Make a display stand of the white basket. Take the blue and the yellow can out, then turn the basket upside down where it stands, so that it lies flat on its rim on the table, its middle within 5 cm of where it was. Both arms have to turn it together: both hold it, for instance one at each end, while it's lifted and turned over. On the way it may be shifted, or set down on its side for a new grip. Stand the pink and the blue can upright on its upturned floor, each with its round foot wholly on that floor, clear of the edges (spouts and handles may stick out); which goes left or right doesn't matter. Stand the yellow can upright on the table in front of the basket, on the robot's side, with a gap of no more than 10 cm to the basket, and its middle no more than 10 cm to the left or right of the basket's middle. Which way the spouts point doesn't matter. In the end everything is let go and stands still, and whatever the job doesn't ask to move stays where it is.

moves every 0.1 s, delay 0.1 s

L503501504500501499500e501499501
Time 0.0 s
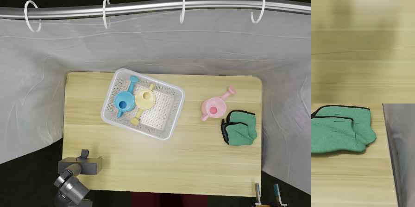C588 R617767171502537593600500498074e608730036 L425766198502600502600498498075e408736158

L508502514501503499500e504497505
L518504527503505497500e509493509
L526506539504507496500e512490513
L530506547505509497500e515486516
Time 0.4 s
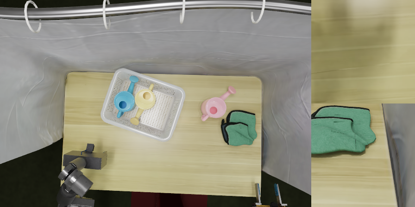C588 R617766171502537593600500498074e608730036 L432767206506600504599494491075e411734161

L532506552507511498500e518484517
L531506553508512499500e519483516
L527505551508511500500e518482516
L522504546509510502500e517482514
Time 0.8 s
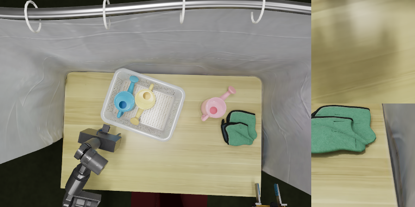C588 R617767171502538593600500498074e608730036 L447770228511599513596492473075e418727167

L517503539508509503500e514485511
L511502529506508503500e511487508
L504500517504505502500e506492505
L499501506e502497501
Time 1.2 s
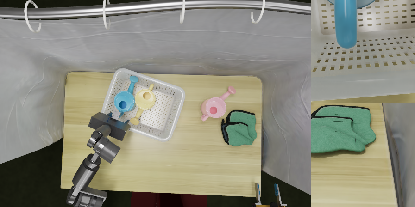C588 R617767171502538593600500498074e608730036 L454771243511597521592498461075e424721172

L496501501
L496501500
L496501500
L495501500
L496501500
L497501500
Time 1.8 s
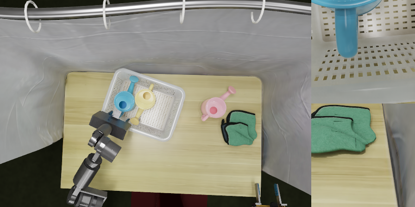C588 R617767171502538593600500498074e608730036 L455771244511597522592499460075e424721172

hold
hold
L498505501500499500491
L496511502500499501491
L496513502
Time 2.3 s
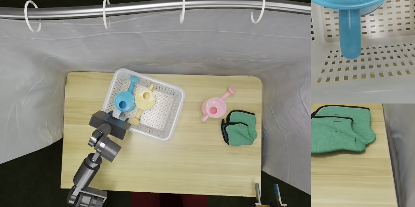C588 R617767171502538593600500498074e608730036 L454772244510597522592499460069e424721172

L496513502500500500489
L496514502500500500489
L496513502500500500495
L498513502500500500489
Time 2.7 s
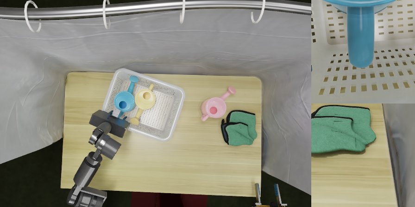C588 R617767171502538593600500498074e608730036 L452778245510597522592500461058e424723171

L499513502500500500489
L500512502499500500495
L501511503500500500489
L501511503500500500489
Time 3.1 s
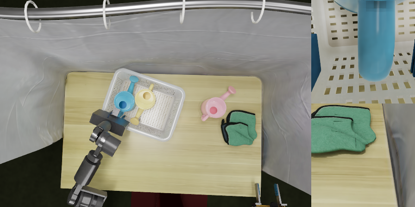C588 R617767171502538593600500498074e608730036 L451784246510597522592500461046e424724170

L500507501500500500460
L500502500500500500461
L500500500500500500484
L500500500500500500486
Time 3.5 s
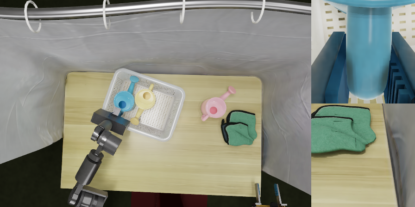C588 R617767171502538593600500498074e608730036 L452786246510597522592500461015e424724170

L500500500500500500486
L500500500500500500486
L499488498500499500490
L498476495500498500490
L497460492500497500490
L496449488500495500490
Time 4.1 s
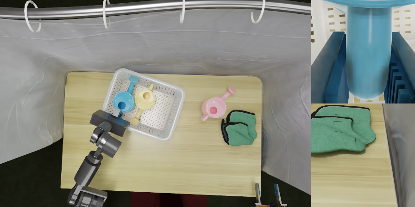C588 R617767171502538593600500498074e608730036 L452779245509597522593500462015e424723171

L493447490501494500490
L489450491500494500490
L475458496500492500490
L462466502500489500490
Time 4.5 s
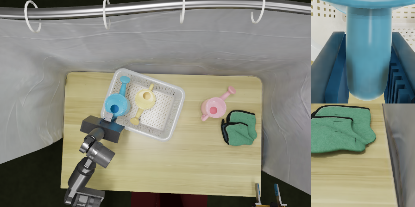C588 R617767171502538593600500498074e608730036 L447758241507597522596500471015e422717173

L455468503500487500490
L454467504501488500490
L461473504501490500490
L468479503500491500490
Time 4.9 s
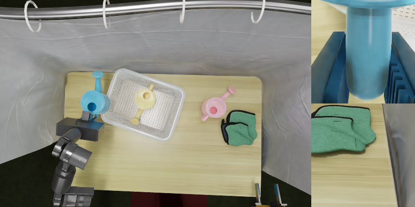C588 R617767171502538593600500498074e608730036 L429744242503597524599500488015e415710175

L484489501500495500490
L496496500
L500500500
hold
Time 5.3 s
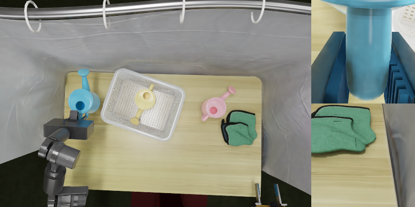C588 R617767171502538593600500498074e608730036 L422740242501597524600500495015e412706176

hold
L496511502500499499490e499506498
L487538505500495498490e496523492
L476567505500491499490e494539483
L467581499499489500490e493546477
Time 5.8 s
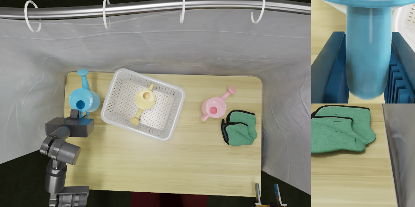C588 R617767171502538593600500498074e608730036 L420751244502597525600498499015e412712173

L465576494499490501490e494542475
L475551493500493502490e496528482
L490521495e498512492
L498503499
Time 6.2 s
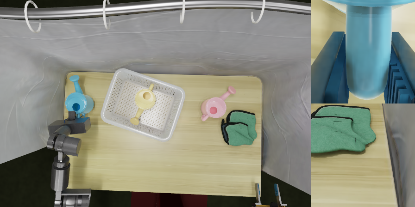C588 R617767171502538593600500498074e608730036 L408777242498597523599500511015e409727165

hold
hold
hold
L500506501
L499512501
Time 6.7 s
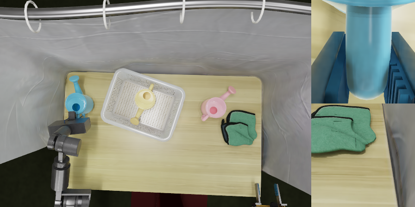C588 R617767171502538593600500498074e608730036 L408777242497597524599500511015e409728165

L499514501
L499514501
L499513501500500499490
L499512500
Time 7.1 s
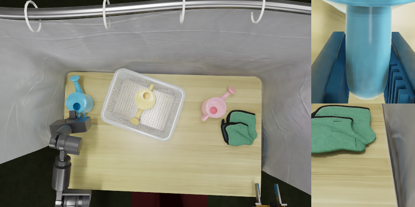C588 R617767171502538593600500498074e608730036 L407782243498597524599500512015e409729164

L499511500
L500507500
L500503500
L500502500500500500526
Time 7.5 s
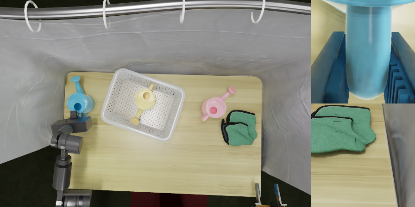C588 R617767171502538593600500498074e608730036 L407786243498597524599499512015e409730163

L500501500500500500526
L500500500500500500513
hold
hold
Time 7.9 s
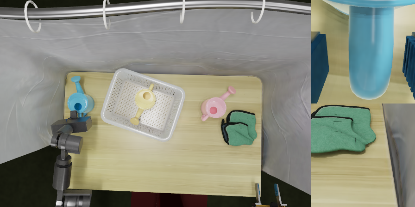C588 R617767171502538593600500498074e608730036 L407787243498597524599499512040e409730163

hold
L505487493500502500517
L510474486501503500517
L513465480502504500522
L515460476502505500517
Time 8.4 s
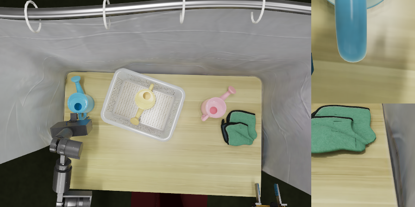C588 R617767171502538593600500498074e608730036 L410779239499597526600499508063e409731162

L509476486501503500500
L502495496
hold
hold
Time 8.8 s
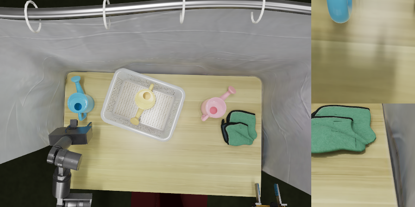C588 R617767171502538593600500498074e608730036 L412770234499596527600499505073e410733161

L515501503501504500500e505502500
L555502508505514501500e519507500
L599501509509526500500e535513499
L625496502512531498500e543515497
L617489493512527496500e539512495
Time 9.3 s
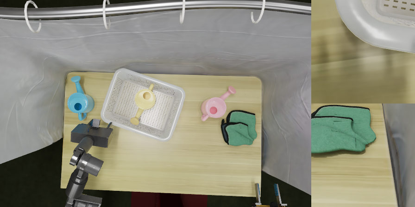C588 R617767171502538593600500498074e608730036 L442771237508593535598500479073e418736161

L582489490509519496500e527507496
L533495495504508499500e511503498
L506500499
hold
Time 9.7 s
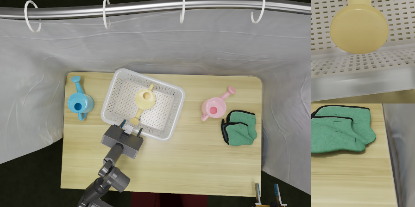C588 R617767171502538593600500498074e608730036 L470767234520589542590499457073e429739160

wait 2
L501505503
L502510506
L502510507
L502510506
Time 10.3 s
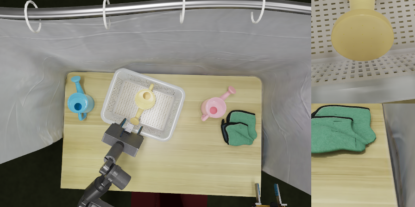C588 R617767171502538593600500498074e608730036 L470770236520589542590500457073e429739159

L502511507
L503512507500499500500
L503511506
L503512506500500499494
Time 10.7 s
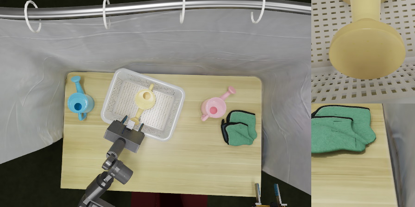C588 R617767171502538593600500498074e608730036 L471774239519589542591500458073e429739159

L502512506499500499494
L501508504
L501503501500500500460
L501500500501500500460
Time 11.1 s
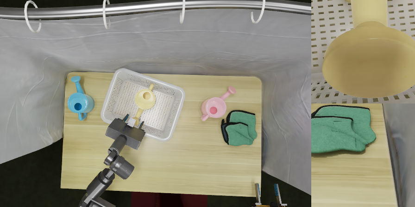C588 R617767171502538593600500498074e608730036 L471779241519589541591499459058e429739159

L500500500500500500460
L500500500500500500460
L500500500500500500460
L500500500500500500460
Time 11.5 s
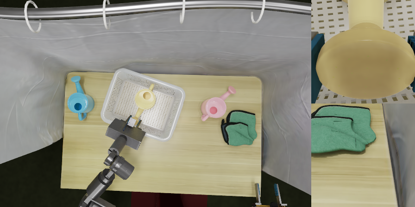C588 R617767171502538593600500498074e608730036 L471779241520589541591499458042e429739159

L497488497500504500490
L494477494500508500490
L491463491500512500490
L488451489500515500490
L487450489500516500490
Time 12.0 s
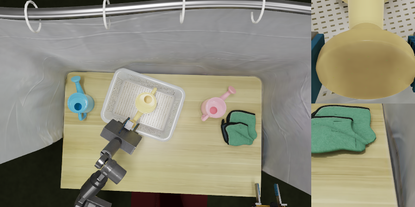C588 R617767171502538593600500498074e608730036 L468764237527589537582499443042e424734163

L487454488500517500490
L488467487501518500490
L490480486501518500490
L490486484500518500490
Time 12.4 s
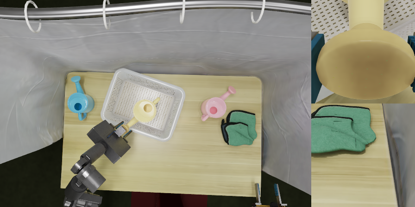C588 R617767171502538593600500498074e608730036 L464751232535589530566500425042e418727168

L490487485500518500490
L490487485500518500490
L491487485500519500490
L490487485499519500490
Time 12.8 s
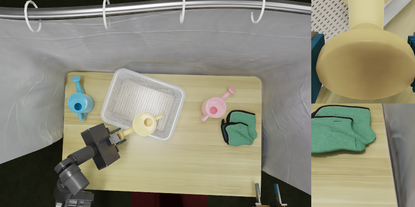C588 R617767171502538593600500498074e608730036 L460745224542589518539500408042e411722169

L490487485499518499490
L490487485500518499490
L490487484500518500490
L490487484500518500490
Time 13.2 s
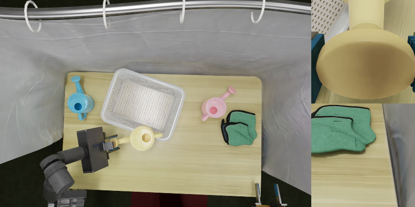C588 R617767171502538593600500498074e608730036 L456740218546589507515500401042e407716170

L490488485500518500490
L494492490500512500490
L497495495500506500490
L498498498
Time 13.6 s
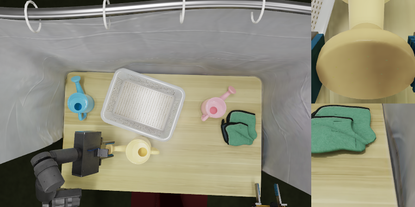C588 R617767171502538593600500498074e608730036 L453736213546589497494500400042e405712172

hold
hold
hold
L504510498500503500490e499505498
L514536492501508501490e496518492
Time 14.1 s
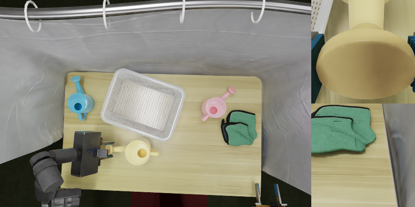C588 R617767171502538593600500498074e608730036 L453736213546589496492500400042e404712171

L525564480501514502490e493531484
L531576467500518501490e492535480
L530570460498518499490e493531480
L519546469498512499490e495520486
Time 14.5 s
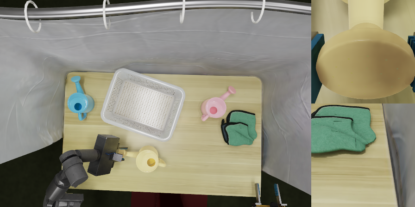C588 R617767171502538593600500498074e608730036 L465765200543589485467500406042e402723165

L508520485499505499490e498509493
L502503498
hold
hold
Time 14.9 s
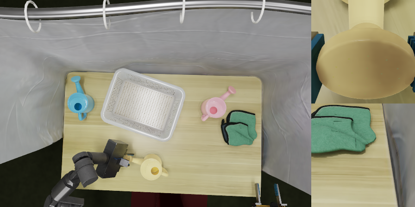C588 R617767171502538593600500498074e608730037 L467770197543589483463500407042e401727162

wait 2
R500500500500509522500 L500503500
R500500500501518544500 L499506500
R500500500501520550500 L499509499500502501490
R500500500501520550500 L500511499500503501490
R500500500501520549500 L500512500500503500490
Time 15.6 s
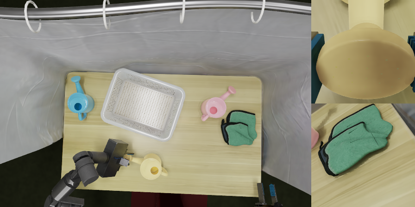C588 R616767171502538592579557475074e603730037 L467772197543589482462500408042e401728162

R500500500501520549500 L500512500500503500490
R500499500501521550500e488502503 L500511500
R500500500501520549500e489502503 L500510500499501500490
R501500500501520548500 L500508499
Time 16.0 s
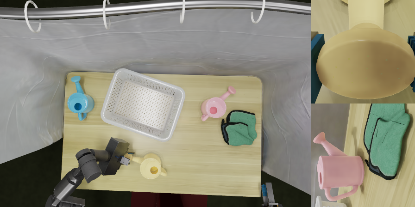C588 R616767171502538592508592462074e596731039 L466777197542589481458500409042e402729161

R500499501501520550500 L500506499
R499499501501511528500e493501503 L500503500500500500525
R500500500500503506500e503499498 L500501500500500500525
L500500500500500500517
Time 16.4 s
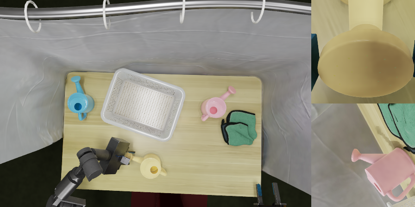C588 R616766172502537593452582468074e590733041 L466779197542589480458499409057e402730161

hold
hold
hold
R494491510500500500491 L494488506499496500495
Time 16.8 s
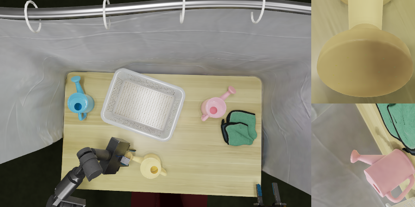C588 R616767171502538593452582468074e591733041 L466779197542589480458499409066e402729161

R488483521500500500491 L487475511498492499495
R485476529501500500486 L482466515498489499493
R484474531501499498489 L480463516498488500494
R491483518501499498495e539519515 L488478510499493500500
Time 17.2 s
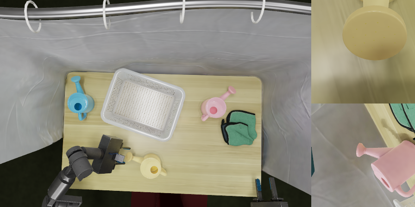C588 R611760180502538592450580468059e594739046 L461769202545588483470497405059e399725163

R499495505e519505504 L497494503
R500501500
hold
hold
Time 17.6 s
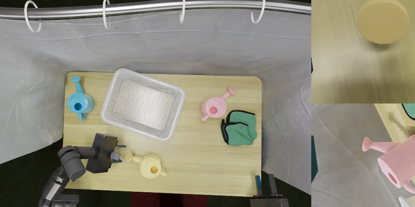C588 R610757183502537593452582468057e603744050 L459765204546588485474497403057e398723164

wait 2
R499501501e500501502
R494505504499500504500e500504505
R486510508498500509500e500508511
R478514512498500513500e499511515
R471517516497499516500e498514520
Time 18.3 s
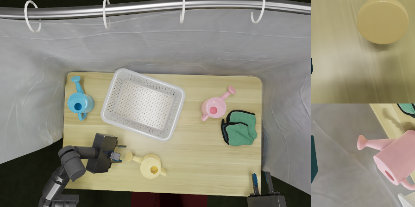C588 R606760186499539592445577467057e603746053 L459765204546588485474497403057e398723164

R464520520495499520500e498517526
R458521523494499523500e498518531
R453521524493498523500e498518535
R448520525491498524500e497517539
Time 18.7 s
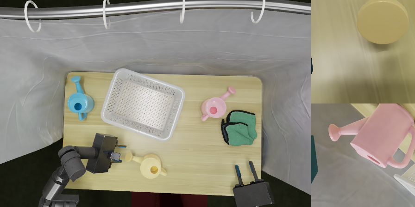C588 R590769194485544589425553461057e602753064 L459765204546588485474497403057e398723164

R444519526489499525500e497516544
R442517526487498525500e497514548
R441515524485498524500e497511551
R442512522483499523500e497507553
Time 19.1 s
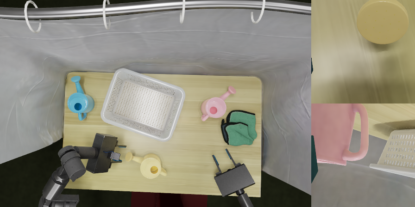C588 R562779206462551578412508453057e600759086 L459765204546588485474497403057e398723164

R444510520481499521500e497503554
R447508518480499518500e497499556
R452505516479500516500e497494555
R458503514478502513500e497490554
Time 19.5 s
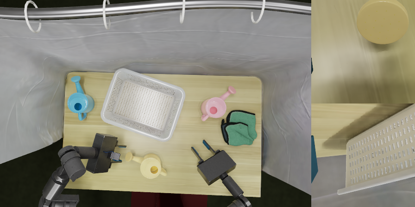C588 R542783212448558563415472455057e599759106 L459765204546588485474497403057e398723164

R465500512478503510500e497486552
R471498511479504508500e497482549
R477497510479505506500e497480546
R483494508479506504500e497477544
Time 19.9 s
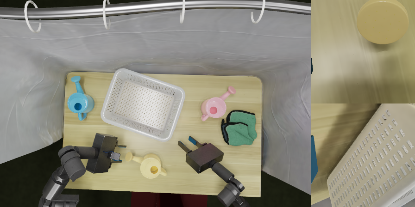C588 R528784217442568545419447474057e598753127 L459765204546588485474497403057e398723164

R489492508480508503500e497476539
R493491508482508501500e497475535
R496490507484508500500e497475531
R499489506486509500500e498477526
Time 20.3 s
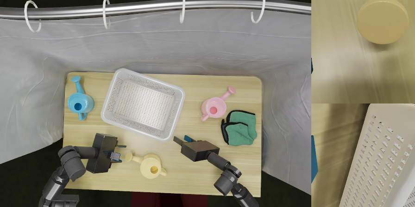C588 R523781220443577530420440501057e597743144 L459765204546588485474497403057e398723164

R501490505488508499500e499479521
R502490504490507499500e498480518
R502491504492506499500e498484513
R502494503494504499500e498488510
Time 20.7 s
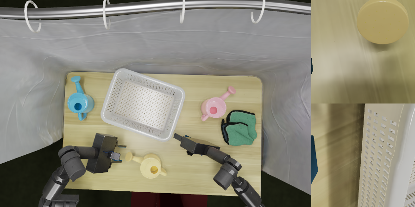C588 R524777222447582523421443521057e596735152 L459765204546588485474497403057e398723164

R501496501497502500500e500493505
Re500498501
hold
hold
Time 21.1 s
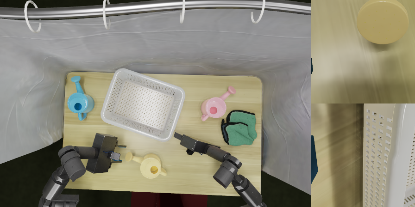C588 R524776222448583520421444525057e595732155 L459765204546588485474497403057e398723164

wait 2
L499499507500497500500e501500501
L496497527501487499500e505499503
L491494551502474499500e509499505
L483491568501464498500e514497507
L475492573498458496500e517495509
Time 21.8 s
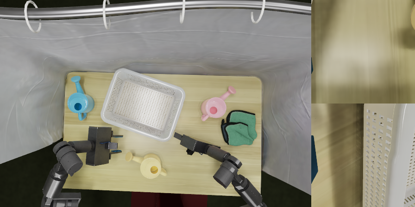C588 R524776222448583520421444525057e595732155 L456764219549587498501497400057e401722165

L468496572495454495500e521494510
L464503563493454494500e523494510
L466510549491457493500e522494509
L472518535488461493500e523492509
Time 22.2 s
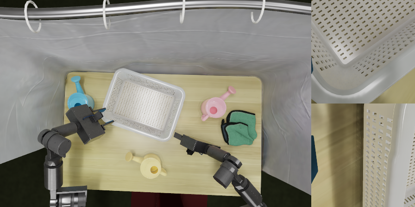C588 R524776222448583520421444525057e595732155 L442764247547585524564486424057e409720169

L481522522487467493500e522492508
L490523511489474494500e518494506
L496519505491482496500e514496504
L500512501494490498500e508496503
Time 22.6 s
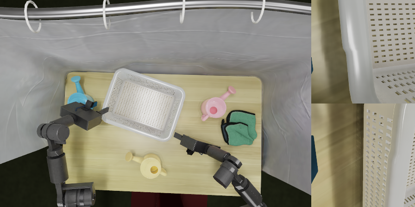C588 R524776222448583520421444525057e595732155 L434773255542586529588469464057e417717172

L500503501498497499500e503499501
hold
hold
hold
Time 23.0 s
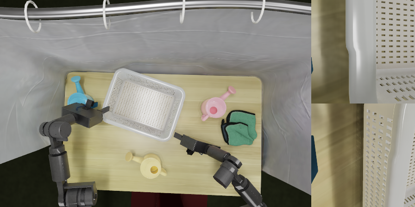C588 R524776222448583520421444525057e595732155 L434775256542586528589466470057e419716173

hold
L503505502500500500494
L505510504500500501494
L506512504
L506512504501500500493
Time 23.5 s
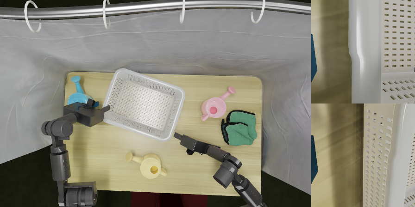C588 R524776222448583520421444525057e596732155 L435778257541586529590467470053e419715173

Re507496504 L506512504501500500493
Re508496505 L506512504
L506511504
L504507503
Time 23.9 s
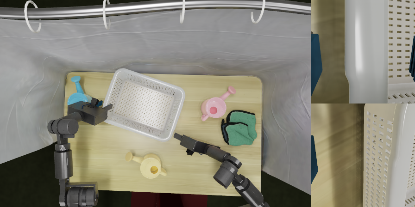C588 R523776222448583520421444526057e597731155 L437783258541586529590467470047e420715173

L502502502500500500460
L500500501500500500460
L500499501500500500477
L500500500500500500480
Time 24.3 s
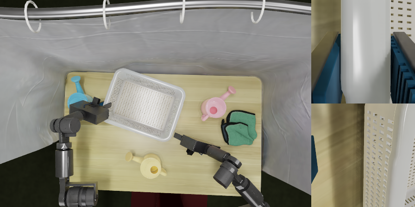C588 R524776222448583520421444525057e597731155 L438784259541586529590467470021e420713174

L500500500500500500480
L500500500500500500480
L503499496
L505500491
L507500489
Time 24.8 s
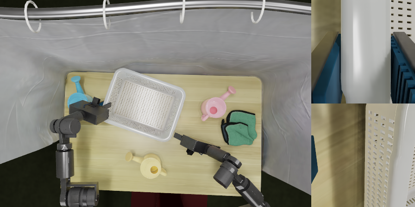C588 R524776222448583520421444525057e597731156 L439784258541586530590468469021e421716173

Re506496504 L508500488
Re507496504 L508501489
L507501489
L507500488
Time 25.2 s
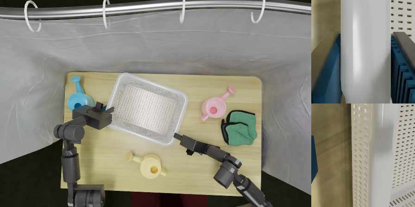C588 R523776222448583520421444526057e599730156 L442784253541586529590468469021e425725169

L508500489
R496505502500501499494 L505501494
R493510503500501499494 L501501498
R493510502
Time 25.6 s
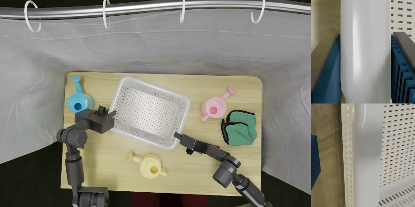C588 R522778223449583521421445527052e598730156 L444784250541587529590468469021e427729166

R493510503500500500494
R493510503500500500494e499496503
R493510502e500496503
R495509502
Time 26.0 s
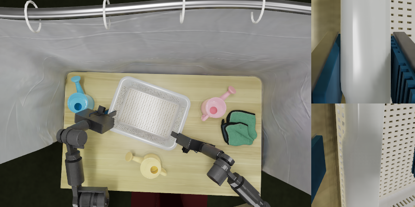C588 R519782223449583520421445526048e596729157 L444784250541587529590468469021e427729166

R496507502
R497503501500500500460
R499501501500500500460
R501500501500500500476
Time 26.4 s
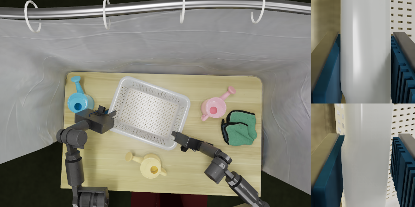C588 R519784224449584521421445527022e595729157 L444784250541587529590468470021e427729166

R500500500500500500481
R500500500500500500481
R500500500500500500481
R500493497505500499490 L501492497505500498490
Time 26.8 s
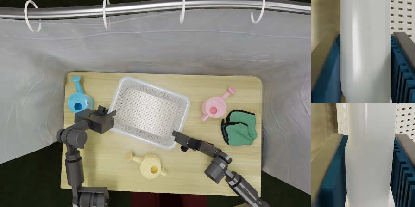C588 R519784224449584521421445527020e595729156 L444784250541587529590468470021e428730165

R500486494510500497490 L500485494510500496490
R501483491514500495490 L500483490513500495490
R502481491515500494490 L500483488514500495490
R501489494508500497490e509504497 L500490493508499497490
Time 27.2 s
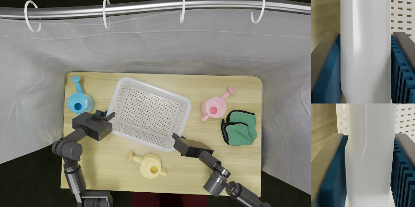C588 R519777222453581534418446518020e599733154 L444777248546578543588469464021e429737159

R500498498e506499501 L501499498e496505495
Le495501499
hold
hold
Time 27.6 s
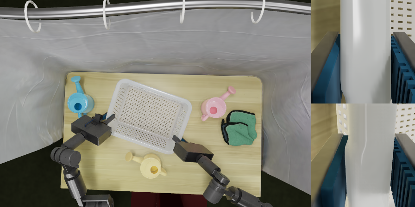C588 R519776221455581537417446515020e601735153 L444776246547576546587469463021e430742155

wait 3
R501501499504499499490 L500500498503500499490
R502502498507499498490 L500501496506499498490
R502504496512498496490 L502503491511498496490
R503505495517498495490 L502503489516498495490
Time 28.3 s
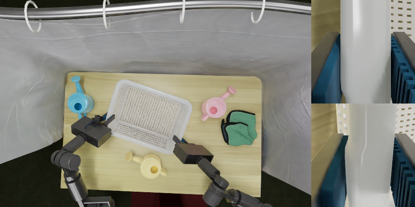C588 R519776220456578544416447510020e602737151 L444775245548571552587470461021e431745150

R504506493518497495490 L503505487518498495490
R504505494518497495490e513516482 L503505486518497494490e504525451
R504504494518498495490 L502504486517497494490e499521450
R504504493518498495490 L502504486517498494490
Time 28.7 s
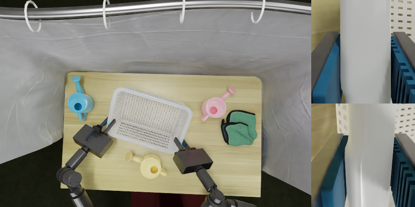C588 R521778218460567562412453494020e607744143 L445777240550550570586474457021e435755132

R504503494518498495490 L502505487518498494490
R504503494518497494490 L502505487518497494490
R502503495510499497490 L502503492510498497490e492505474
R502503496509499498490 L502503492508499497490e487504477
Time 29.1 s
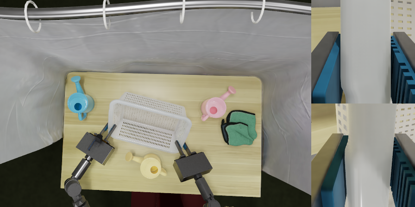C588 R522779216462553576409462481020e611750134 L446778235551528582586479454021e436760115

R503503495513498496490 L502503489513499496490
R502504494510498497490 L501505490510498497490
R502504495507498498490 L501504491506498498490
R504505495506498498490 L502505489506498498490e497500485
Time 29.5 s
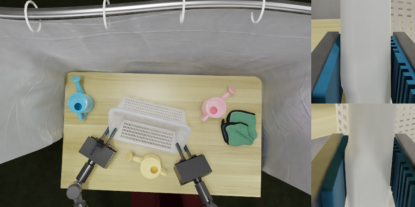C588 R523780214462541583409469473020e613753129 L446779232549512586587484453021e433761106

R504505494506498498490 L502506487506498498490e497500484
R503505495505498499490 L502505489505498498490
R503505495505498499490 L502505490504498499490
R503506494504498499490 L502506489504498499490
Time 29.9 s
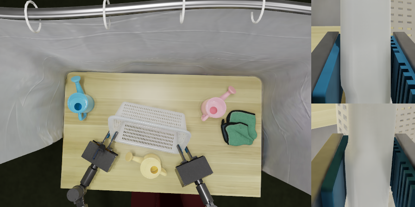C588 R525782212460536584409473468020e616754126 L447782227547505588588485454021e433761102

R503506494504498499490 L502507488504498499490e501499490
R502505495504498499490 L502505491504498499490e497500491
R502506497503499500490 L502506493
R502508497502499500490 L501507493502499500490
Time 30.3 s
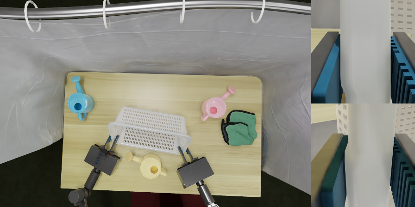C588 R526784210458532585410476464020e618754124 L448784223544500590589486456021e435760099

R501507498 L501507496
R500506500 L501505499
R500503500 L500503500e491501499
Le489501497
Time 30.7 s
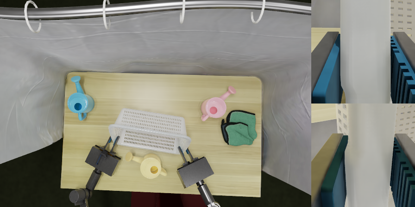C588 R526786210457530585410477463020e619754123 L448786222543498590589487457021e435760099

R500500500500500500532 L501501499500501500532
R500500500500500500532 L500501499500500500532
R500501500500500499519 L500501500500500501519
hold
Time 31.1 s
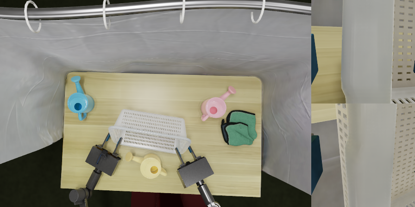C588 R526787210458530585410477463051e619754123 L448787222544498590589485457052e433760098

hold
hold
R503493497500497498500 L497493497500502503500
R506486493500494497500 L495487494499504505500
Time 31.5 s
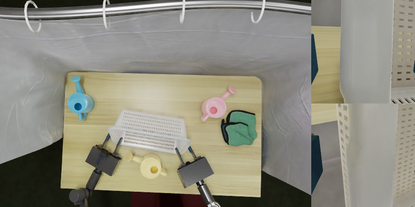C588 R526786209457531585410477462051e620754123 L448786222545498590589486456052e431760098

R512475488500491494500 L490477488497508509500
R515466485500487491500 L487469484497512513500
R514468490499486491500 L489470490497513515500
R513471495499486491500 L491471497496513515500
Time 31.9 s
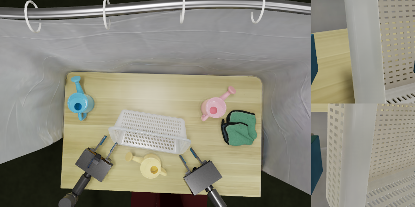C588 R530775203447535577416486448051e632749127 L444775217555509583583496445052e416759093

R511474501500486491500 L494471505497513515500
R509476505500486491500 L495473509497513515500
R509477506500486491500 L495472511497512515500
R509476506500486491500 L496472511497512515500
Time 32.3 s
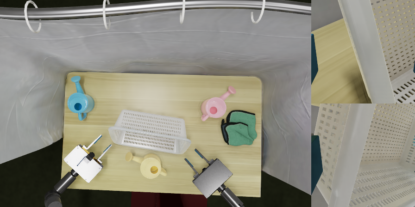C588 R534763204436545562430498429051e646731141 L441762219567528568569509428052e393751105

R507478507500486491500 L497474511497513514500
R506478507500486491500e511455520 L497474511497513515500
R503482509500489493500e504469514 L501480510497512514500e480471546
R499486511499491495500 L506485510497513514500e487471546
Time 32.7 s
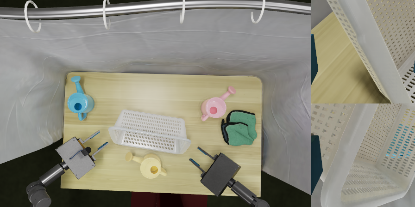C588 R536754206431554549446507416051e651714151 L441752223571546553551519416052e380739124

R497489512499492495500 L509488509497513514500
R495490510499492495500 L508488509497512514500
R495490510499491495500 L508489509497512514500
R494490510499491495500 L508489509497513514500
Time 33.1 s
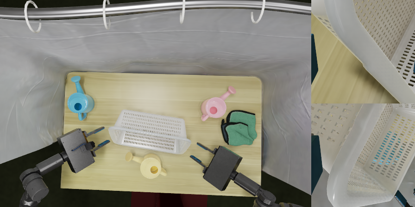C588 R536751211430559541457511410051e648711154 L444748226569561538532522408052e377727141

R494490510499492495500 L509488509497513514500
R495490510499492495500 L509488509497513514500
R494490510499491495500 L509488509497513514500
R494490509499491495500e471508511 L509488509496512514500
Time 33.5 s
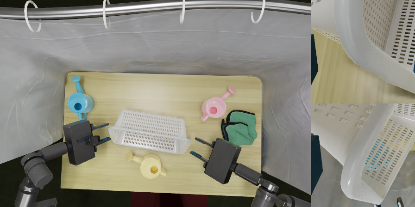C588 R534747216431565532470514406051e640712159 L448744230560577522509521403052e383713159

R494490508499491495500 L509488509497512514500
R494491509499491495500 L509488508497512513500
R496493506500494497500 L506491506498508509500
R496496502499497499500 L504494504499504505500
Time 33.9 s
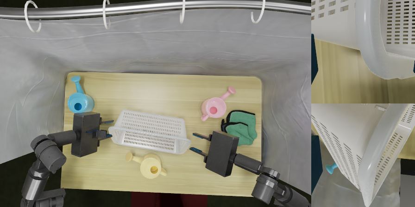C588 R533743220433570523483515403051e628714163 L451740233547588509488516402052e395699172

R499498501e490505501 L501498502e510499505
Le505504502
hold
hold
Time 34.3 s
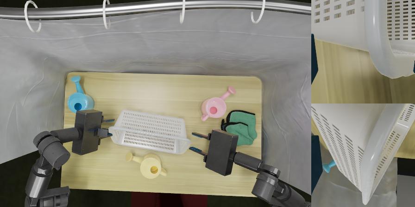C588 R532742221433571521485515402051e624715164 L451739234545589507486515402052e400697174

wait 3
R495505500497500500500 L503505499497500501500
R491509500494500501500 L505511498494500501500
R490509500494500501500 L506511498493501501500
R491509501493500501500e477508501 L506511499493501501500
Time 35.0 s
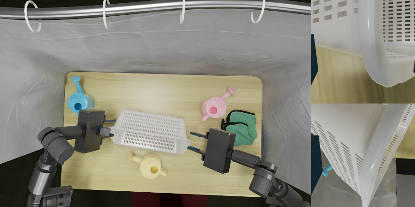C588 R530745221432572518484509402051e621715164 L453743234544590501485509401052e403696175

R491509500493500501500e474509500 L507510499494500501500e521497507
R490509498494500501500 L506509499495500501500e521498506
R494504500497499500460 L503505499497500500460
R499500500499500500460 L501501500499500500460
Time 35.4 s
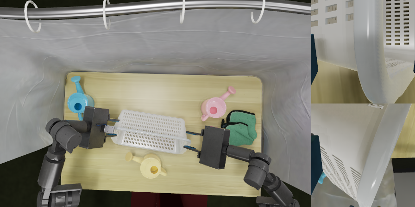C588 R527749221432572511485501401040e614717165 L455747233542590494485500401041e410694178

R500499500500500500471 L500500500500500500471
R500500500501499500481 L500500500500500500483
R500500500501499500482 L500500500500501500484
R500500500501499500482 L500500500500501500484
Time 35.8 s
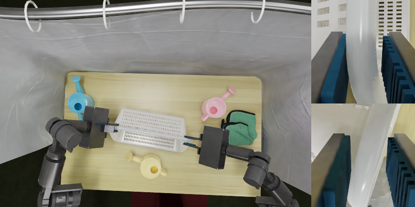C588 R526748221431572510484498401019e613716165 L455746233542590493486499401017e411694178

R500500500501499500482 L500500500501501500484
R500493499 L500493498
R500485497 L500485497
R500478495e494498502 L500478495
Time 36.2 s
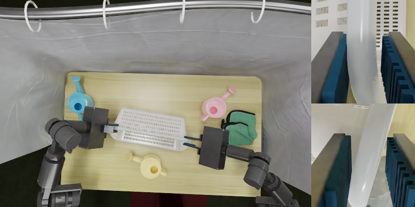C588 R526746220431572510485499401017e613716165 L455745233542590494486500401016e410693178

R499475494500500500486e485503500 L500475494500500500487
R499483496500501500486 L500483495499500500487
R499492498500501500487 L499492498499500500487e506500501
R500497499 L500496500e506503501
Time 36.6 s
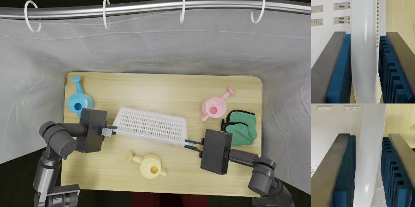C588 R526739218432572510485500401013e610716166 L455736231542591494484501401014e410690178

R500499499499500500489
R500499499499500500490
R499499499500500501490
hold
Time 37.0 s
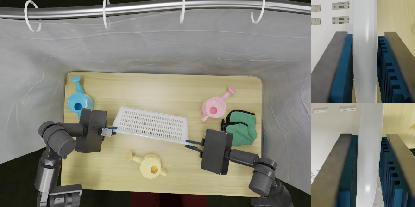C588 R526738218432572510485500401011e609716166 L455736231543590494484501401013e411690178

hold
hold
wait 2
R500502501503500499490 L500502500503500500490
R500504503505500499490 L499504501506499499490
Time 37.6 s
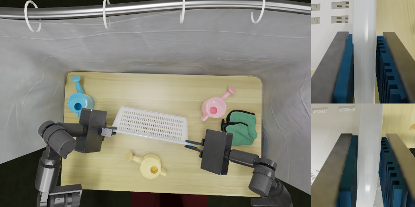C588 R526738219432572511485501401011e609717165 L455736231542591494485501401011e410692178

R499508505511499499490 L498509502511499498491
R499511506516499498492 L497511502515499498492
R498513506518499497492e499527485 L497513502518499497492
R498513507518499497492e497527483 L497514503518499497492e482546476
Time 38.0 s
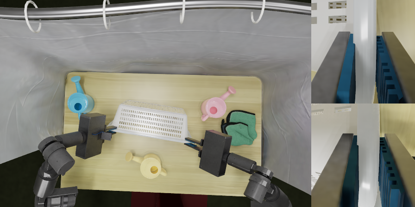C588 R526741221433570524486520403010e611722162 L454740232544589511485520403010e403705173

R499508504510499498492 L498509502510499498492e493528486
R500508503509499499492 L498510501509499499492
R498510505515499498492 L498511502514499498492
R498515504514499498492 L497515500513499498492
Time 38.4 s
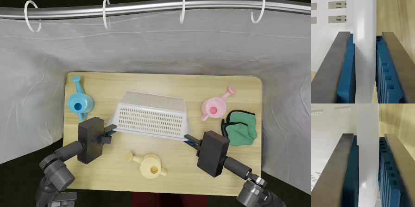C588 R525745224435566537488539409009e611730157 L454743233547583529488539409010e397719165

R498514503512499499492 L497514500512498498492
R498512503511499499492 L497513499510498499492
R497513502510499499492 L497513499510499499492
R498513502509499499492e499516483 L497513499510499499492
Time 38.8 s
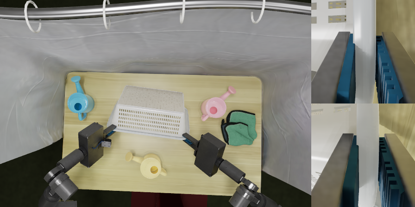C588 R524751225435560547490555417010e613738150 L452749233548576544490555417010e394731155

R498512502509499499492 L498513499509498498492
R498513502509499499492 L498513499509499498492
R498513502509499499492 L497514498509499499492
R498512502509499500492 L498513498509498499492
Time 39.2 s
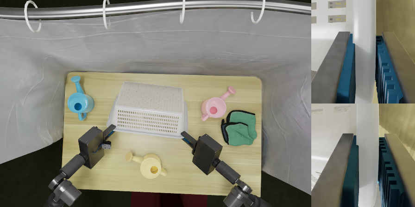C588 R523756226435554554493566426010e613744143 L451755233548568555492566425010e393740143

R498512502509499500492 L498513498509499499492
R497513501509499499492 L497515498509499499492
R497512501509499499492 L497513499509499499492
R498512501508500500492 L498513498508499499492
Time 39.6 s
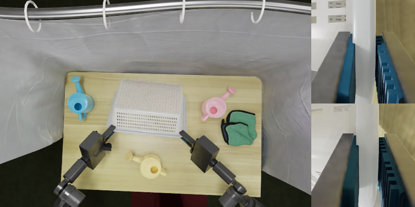C588 R522761227435546560495576436009e613749137 L450760232548559565494576436010e394748131

R498513501508500500492 L498513498508498498492
R498513501508499500492 L498514498508498498492
R499513500506499500492 L498514497507499499492
R499513499505500500492 L499513497506499499492
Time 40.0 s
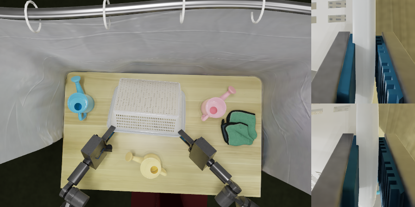C588 R522767227435539565496584445010e613752131 L449766231547550573496584445010e397753119

R498513499505500500492 L499513497505499499492
R498513498505500500492 L498513497505499499492
R499513498505500500492 L498513497505499500492
R499513499504499500492 L499513496504499499492
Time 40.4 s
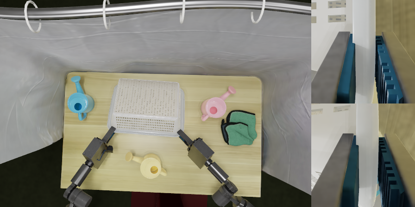C588 R521772227435534568497588453010e612754126 L448771230547543577497588453010e399755110

R499513499504499500492 L499513496504499499492
R499513498505500501492 L498513497505499499492
R499507499 L499508498
R499508499502500500492 L500507498503500499492
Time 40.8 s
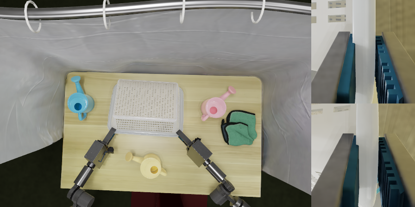C588 R521777226434530569498591459009e610756122 L448777229546538580498591459010e400756104

R499510499503499500492 L499510498504500500492
R498512498504499500492 L499513497504499499492
R499507499 L499507498
R499507499503500501492 L499507498503499499492
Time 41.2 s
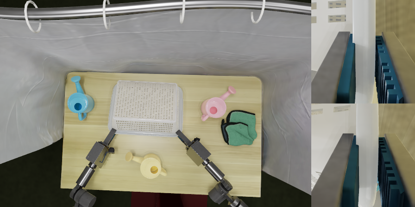C588 R520782226433526570499593464009e608757119 L447781228546533583499593464010e399756101

R499511498504500501492 L499511497504499499492
R499510498502500499514 L499510497503500500514
R498506498502499497514 L500507499501501502513
R499508498502499495518 L501508499501501503518
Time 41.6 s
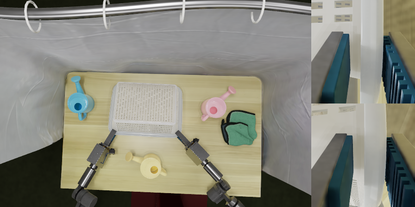C588 R520785225433524571501595469020e606757118 L447784227546529584498595468020e398755100

R499509498502498494512 L501508498502501503512
R498509498502498494517 L501509498503501503517
R498509498503499494513 L501509498503501504513
R499509498503499495516 L501510498502501504517
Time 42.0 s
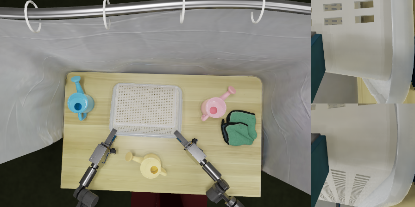C588 R519788225434527570512596474046e605757118 L448788226545529584493596471046e397755100

R498509497502498495513 L501510498502501503513
R499507498501499496517 L501507499501501502517
R499504499501499498513 L500504500501501501513
R504502495497500497500 L497501495497501503500
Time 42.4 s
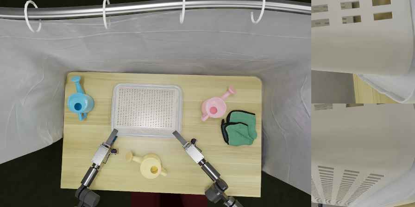C588 R519792224435529570519596478072e605757118 L448792225545529584488596473071e397755100

R508500491494500495500 L494500489493500504500
R510500490493500494500 L492499488492499504500
R510502493494501495500 L494500491494500503500
R508496497497502494500 L494494498496496498500
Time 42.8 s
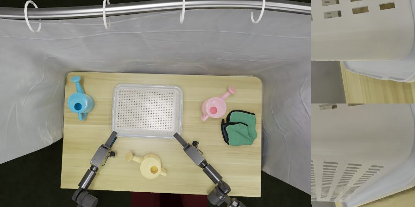C588 R521791221437539567528592473073e611757120 L446792222544539581483592465073e399755097

R509492500498502491500 L493489503496492494500
R511488502499502487493e510492518 L490485506495489491493e519506496
R513484504500503484493e507490522 L488482507495487488493e523507497
R514483504500503484494 L488481507495487488494
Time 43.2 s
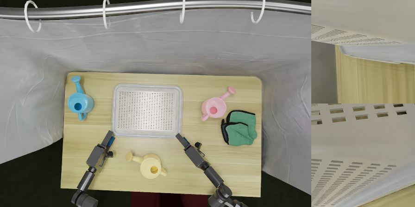C588 R525788220446550567542586470069e613755125 L442787223538540583497590457069e406757095

R514483503500503484495 L488480507494486488495
R510486502500503488494 L490484506496489491494
R506489501500502492495 L493489505497492493495
R503495501500501496500 L497494503498496496500
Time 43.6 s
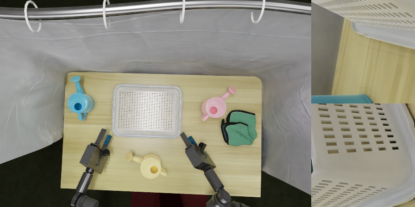C588 R531781222461560570559575469062e612751132 L438780225530541586519586452062e417760096

L499498501
hold
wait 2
L498499501e499500501
L494499505499497498500e501501505
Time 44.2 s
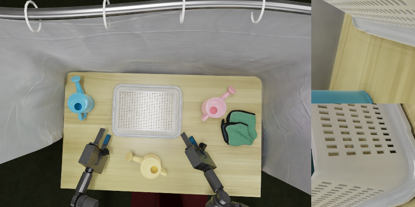C588 R531780222462560570561573469061e612751133 L438779226529542586522585452061e420761097

L488499509496493495500e506501510
L483498512495490493500e510502516
L478497515494487490500e513502520
L475496517493484488500e515501525
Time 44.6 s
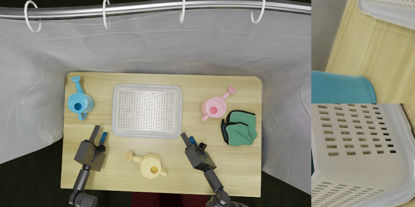C588 R531780222462560570560574469061e612751133 L432778230522544587535579450061e422761102

L472495517492482486500e517500528
L472495514492480484500e518498530
L471495512491478482500e519496531
L474496510491477481500e520494533
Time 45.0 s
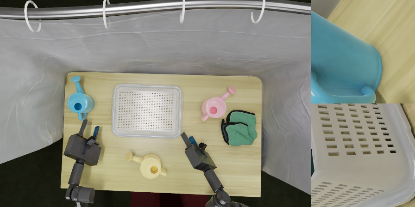C588 R531780222462560570560574469061e612751133 L420777236509552585565561456061e429761113

L477496507492476480500e520492532
L481497503492477480500e520490530
L485498500492478480500e519489529
L490498499493479481500e517488526
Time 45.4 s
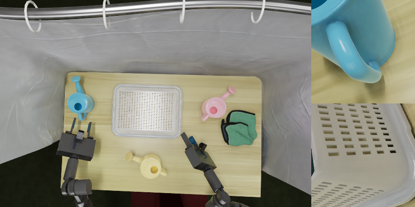C588 R531780222462560570560574469061e612751133 L410776238497562578592532477061e437757127

L494498498494481482500e516488523
L497498496495483484500e514489519
L499499496495486487500e511490515
L501500497496491491500e508493511
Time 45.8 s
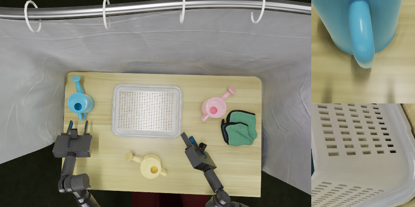C588 R531780222462560570560574469061e612751133 L408775237494571570600504505061e444752136

L501499498498494495500e505495506
Le502499502
hold
hold
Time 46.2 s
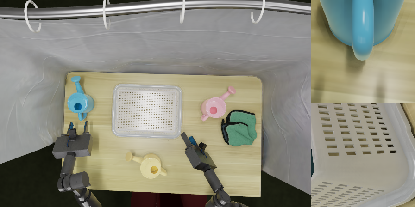C588 R531780222462560570560574469061e611750134 L408775236493573568599500510061e446751138

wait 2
R498505500499499497500e497497505
R493516499497498489500e487490517
R492525500495497478500e474480530
R501524505497497467500e464469538
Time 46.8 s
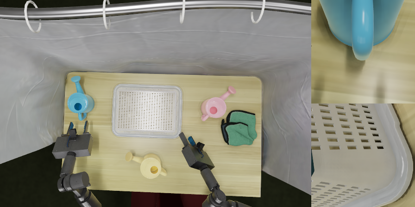C588 R530786222469567567569564468061e607747138 L408775236493573568599500510061e446751138

R519509515500500461500e459461539
R536487526504504460500e459456534
R543468529508507463500e463458525
R539457526509508470500e470465517
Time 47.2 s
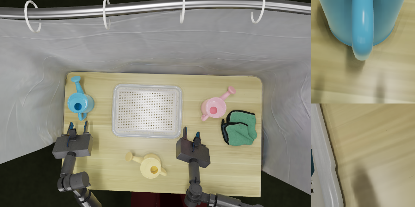C588 R540787229512572568592518465061e592732153 L408775236493573568599500510061e446751138

R525466516506506482500e482478509
R508486505503502494500e495492503
R500498501
hold
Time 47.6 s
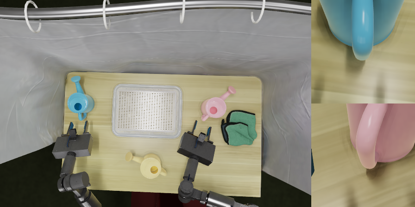C588 R549776235532562572592500460061e584723157 L408775236493573568599500510061e446751138

hold
hold
R502503504499499500492 L499504505500500500492
R504507508499499501492 L499509509500499500492
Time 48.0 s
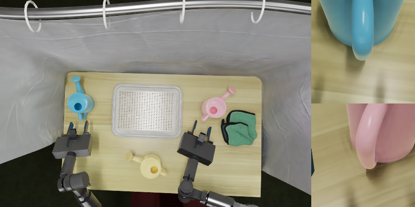C588 R549776235531562572592500460059e584723157 L408776236493573568599499510059e445751138

R505508509 L498509509e483507495
R505508509500500500491 L498509509501499500491e477508494
R505508510500500500491e498506495 L498511509500500501491
R504508509e498507495 L499510509
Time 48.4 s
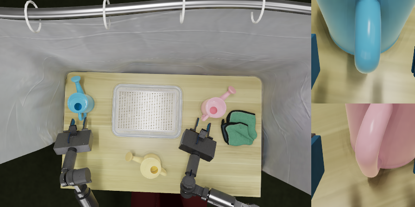C588 R551780239531562572592501460048e585724157 L407780240492573568599500512049e440752137

R503508508500499500491 L499509509500500500491
R504508509500499500491 L499509509500500500491e482504498
R504508509 L499508508e480504497
R502504505500500500461 L499505503500500500461
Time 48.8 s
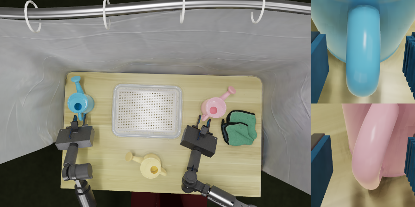C588 R553783243530562572592501461039e584725155 L407783244492573568599499512040e436753138

R500501501500500500461 L500501501500500500461
R499500500500500499484 L500500500500500500485
R499500500500500499486 L500500500500500500486
R500500500500500500486 L500500500500500500486
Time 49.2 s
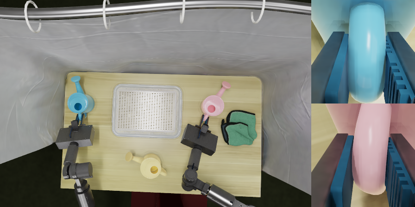C588 R553784244531562572592500461016e583725155 L407784245492573568599500512015e434753137

R500500500500500500486 L500500500500500500486
R496492500500496500490 L505489500
R494484500500493500490 L509477500
R492473500500490500490 L517464500500502500490
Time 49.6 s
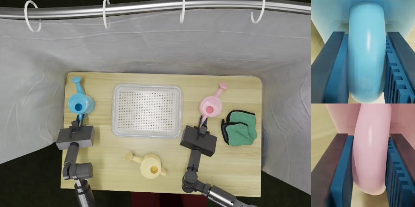C588 R551783243527563573594501465016e586725156 L408782244492574567599499512015e435753138

R488465500500487500490 L523454499e498492515
R480464497500485500490e518498506 L534457498501502500490e502493513
R474466494500485500490e509501501 L542466497501503501490
R470466491501485500490 L546468496500503500490
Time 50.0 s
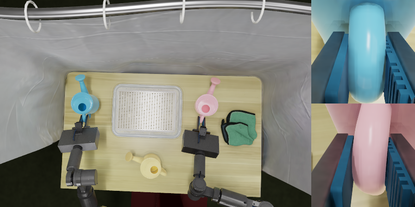C588 R542767241509563577599500488016e595722161 L422764243494573568600500509015e437749145

R469466491501484500490 L546467496e511490513
R469466491500484500490 L546468496500502500490e506490514
R468466491500485500490e496496501 L546469495500503501490
R470468492500486500490e493500499 L543470496501503500490
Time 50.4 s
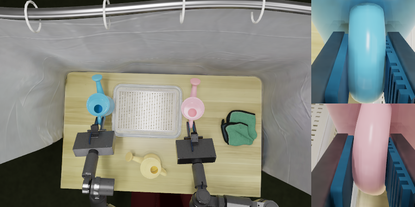C588 R531754238493563578600500509016e596719162 L440752241496574568600500506015e443745150

R472472492500487501490 L539472497e508486515
R484484495500492501490 L523484498e493492513
R495493498 L508494499
Re495508495
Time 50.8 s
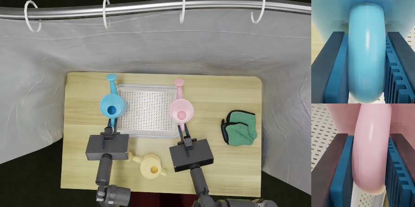C588 R522744235481562576597501523016e594718163 L453742240498572569600499503015e446740155

Re495508495 Le495499503
R499502500 Le495499502
hold
hold
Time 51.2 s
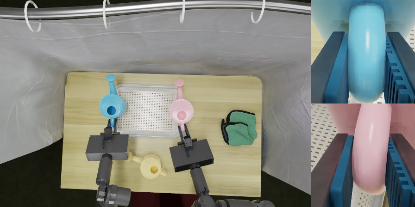C588 R522745235481563576597501523016e594720161 L453743240498573568600499504015e445741155

hold
R497503500500497500490 L504503500
R493506500500494500490 L508506499500501500490
R491507501500492500490 L510508498e487503501
R491508501500492500490e502510495 L510509498e483503502
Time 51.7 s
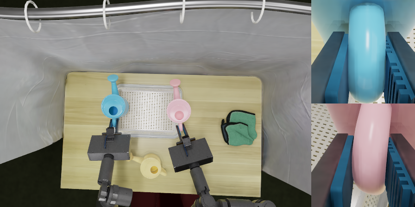C588 R519745235476562575596501529016e595721161 L455744240498573569600499503015e445741154

R492508501500492500490e501512493 L510509498
R492508501500493500490 L511508498500501501490
R492508501500493500490 L510508498e491501501
R492508501500492500490 L510508498e487501502
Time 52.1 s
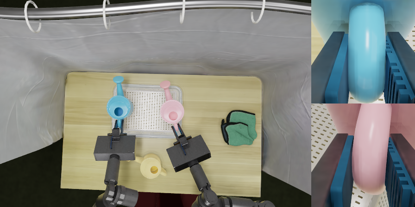C588 R515749235468562571591501541016e596724160 L459748239499573569600500503015e441743154

R492508501500492500490 L510509498499501500490
R492507501500493500490e500506496 L511509499
R492507501500493500490e499507496 L511509498500501500490
R491508501500492500490 L511509498e492501500
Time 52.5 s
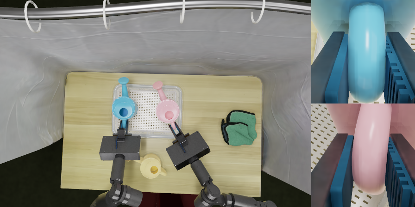C588 R513752236460562568586500551016e598726159 L464751238499573568600499502015e439743154

R491507501500492500490 L510508498e489500503
R492508500500493500490 L509508498
R492508500500494500490 L510509498
R496508501500496500490 L506509499500501500490
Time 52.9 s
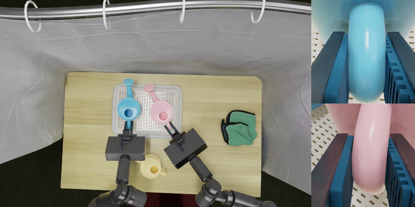C588 R508755236453562563580500560016e599727159 L468755237499573568600500501015e437744153

R499508501 L502508500e490501501
R500505500e496506495 L500505500e489499504
R500503500e496505496 L500502500
R499501500499500500530 L500500500500500500531
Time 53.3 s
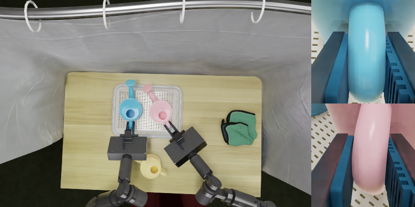C588 R508757236451562562578500562016e599728158 L469758237500573568600499501015e435745153

R500500500499500500530 L500500500500500500531
R500500500500500500516 L500500500500500500516
hold
hold
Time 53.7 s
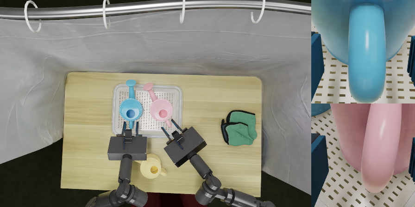C588 R508758236451562561578500562045e598728158 L469758237500573568600499501045e435745153

hold
R504488492500500500510 L500488491500500500510
R509476484500500500510 L500476482500500500510
R515468479500500500512 L500467475500500500512
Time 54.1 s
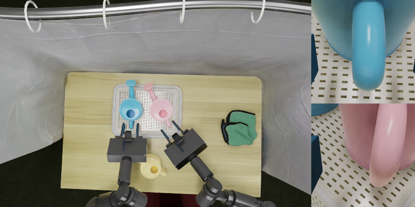C588 R508754233451562561578500563053e599728158 L469755234500574568600500501053e436744154

R517461475500500500510 L501461470500500500510
R511474483500500500513 L501474480500500500513e505488512
R505489493500500500510e496505497 L501488492500500500510e498492509
R502497498e494506495 L499495497
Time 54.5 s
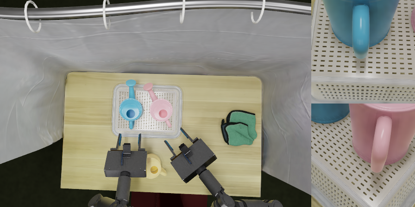C588 R514741226451562561578500563072e603726160 L470742225500573568600499501072e440740158

hold
hold
hold
hold
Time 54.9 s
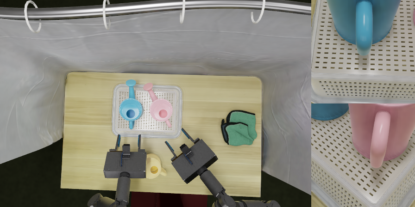C588 R514741225451562561578500563073e602727159 L469742225500573568600500501073e439739159

hold
hold
hold
hold
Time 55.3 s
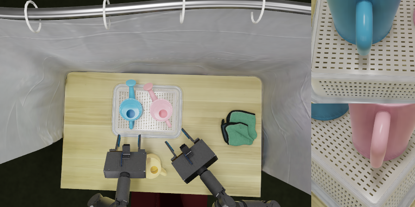C588 R514741225451562561578500563073e602727159 L469742225500573568600500501073e439739159

hold
hold
hold
hold
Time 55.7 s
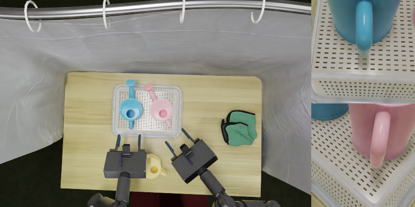C588 R514741225451562561578500563073e602727159 L469742225500573568600500501073e439739159

hold
hold
hold
hold
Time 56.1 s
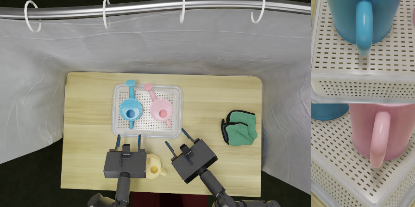C588 R514741225451562561578500563073e602727159 L469742225500573568600500501073e439739159

done
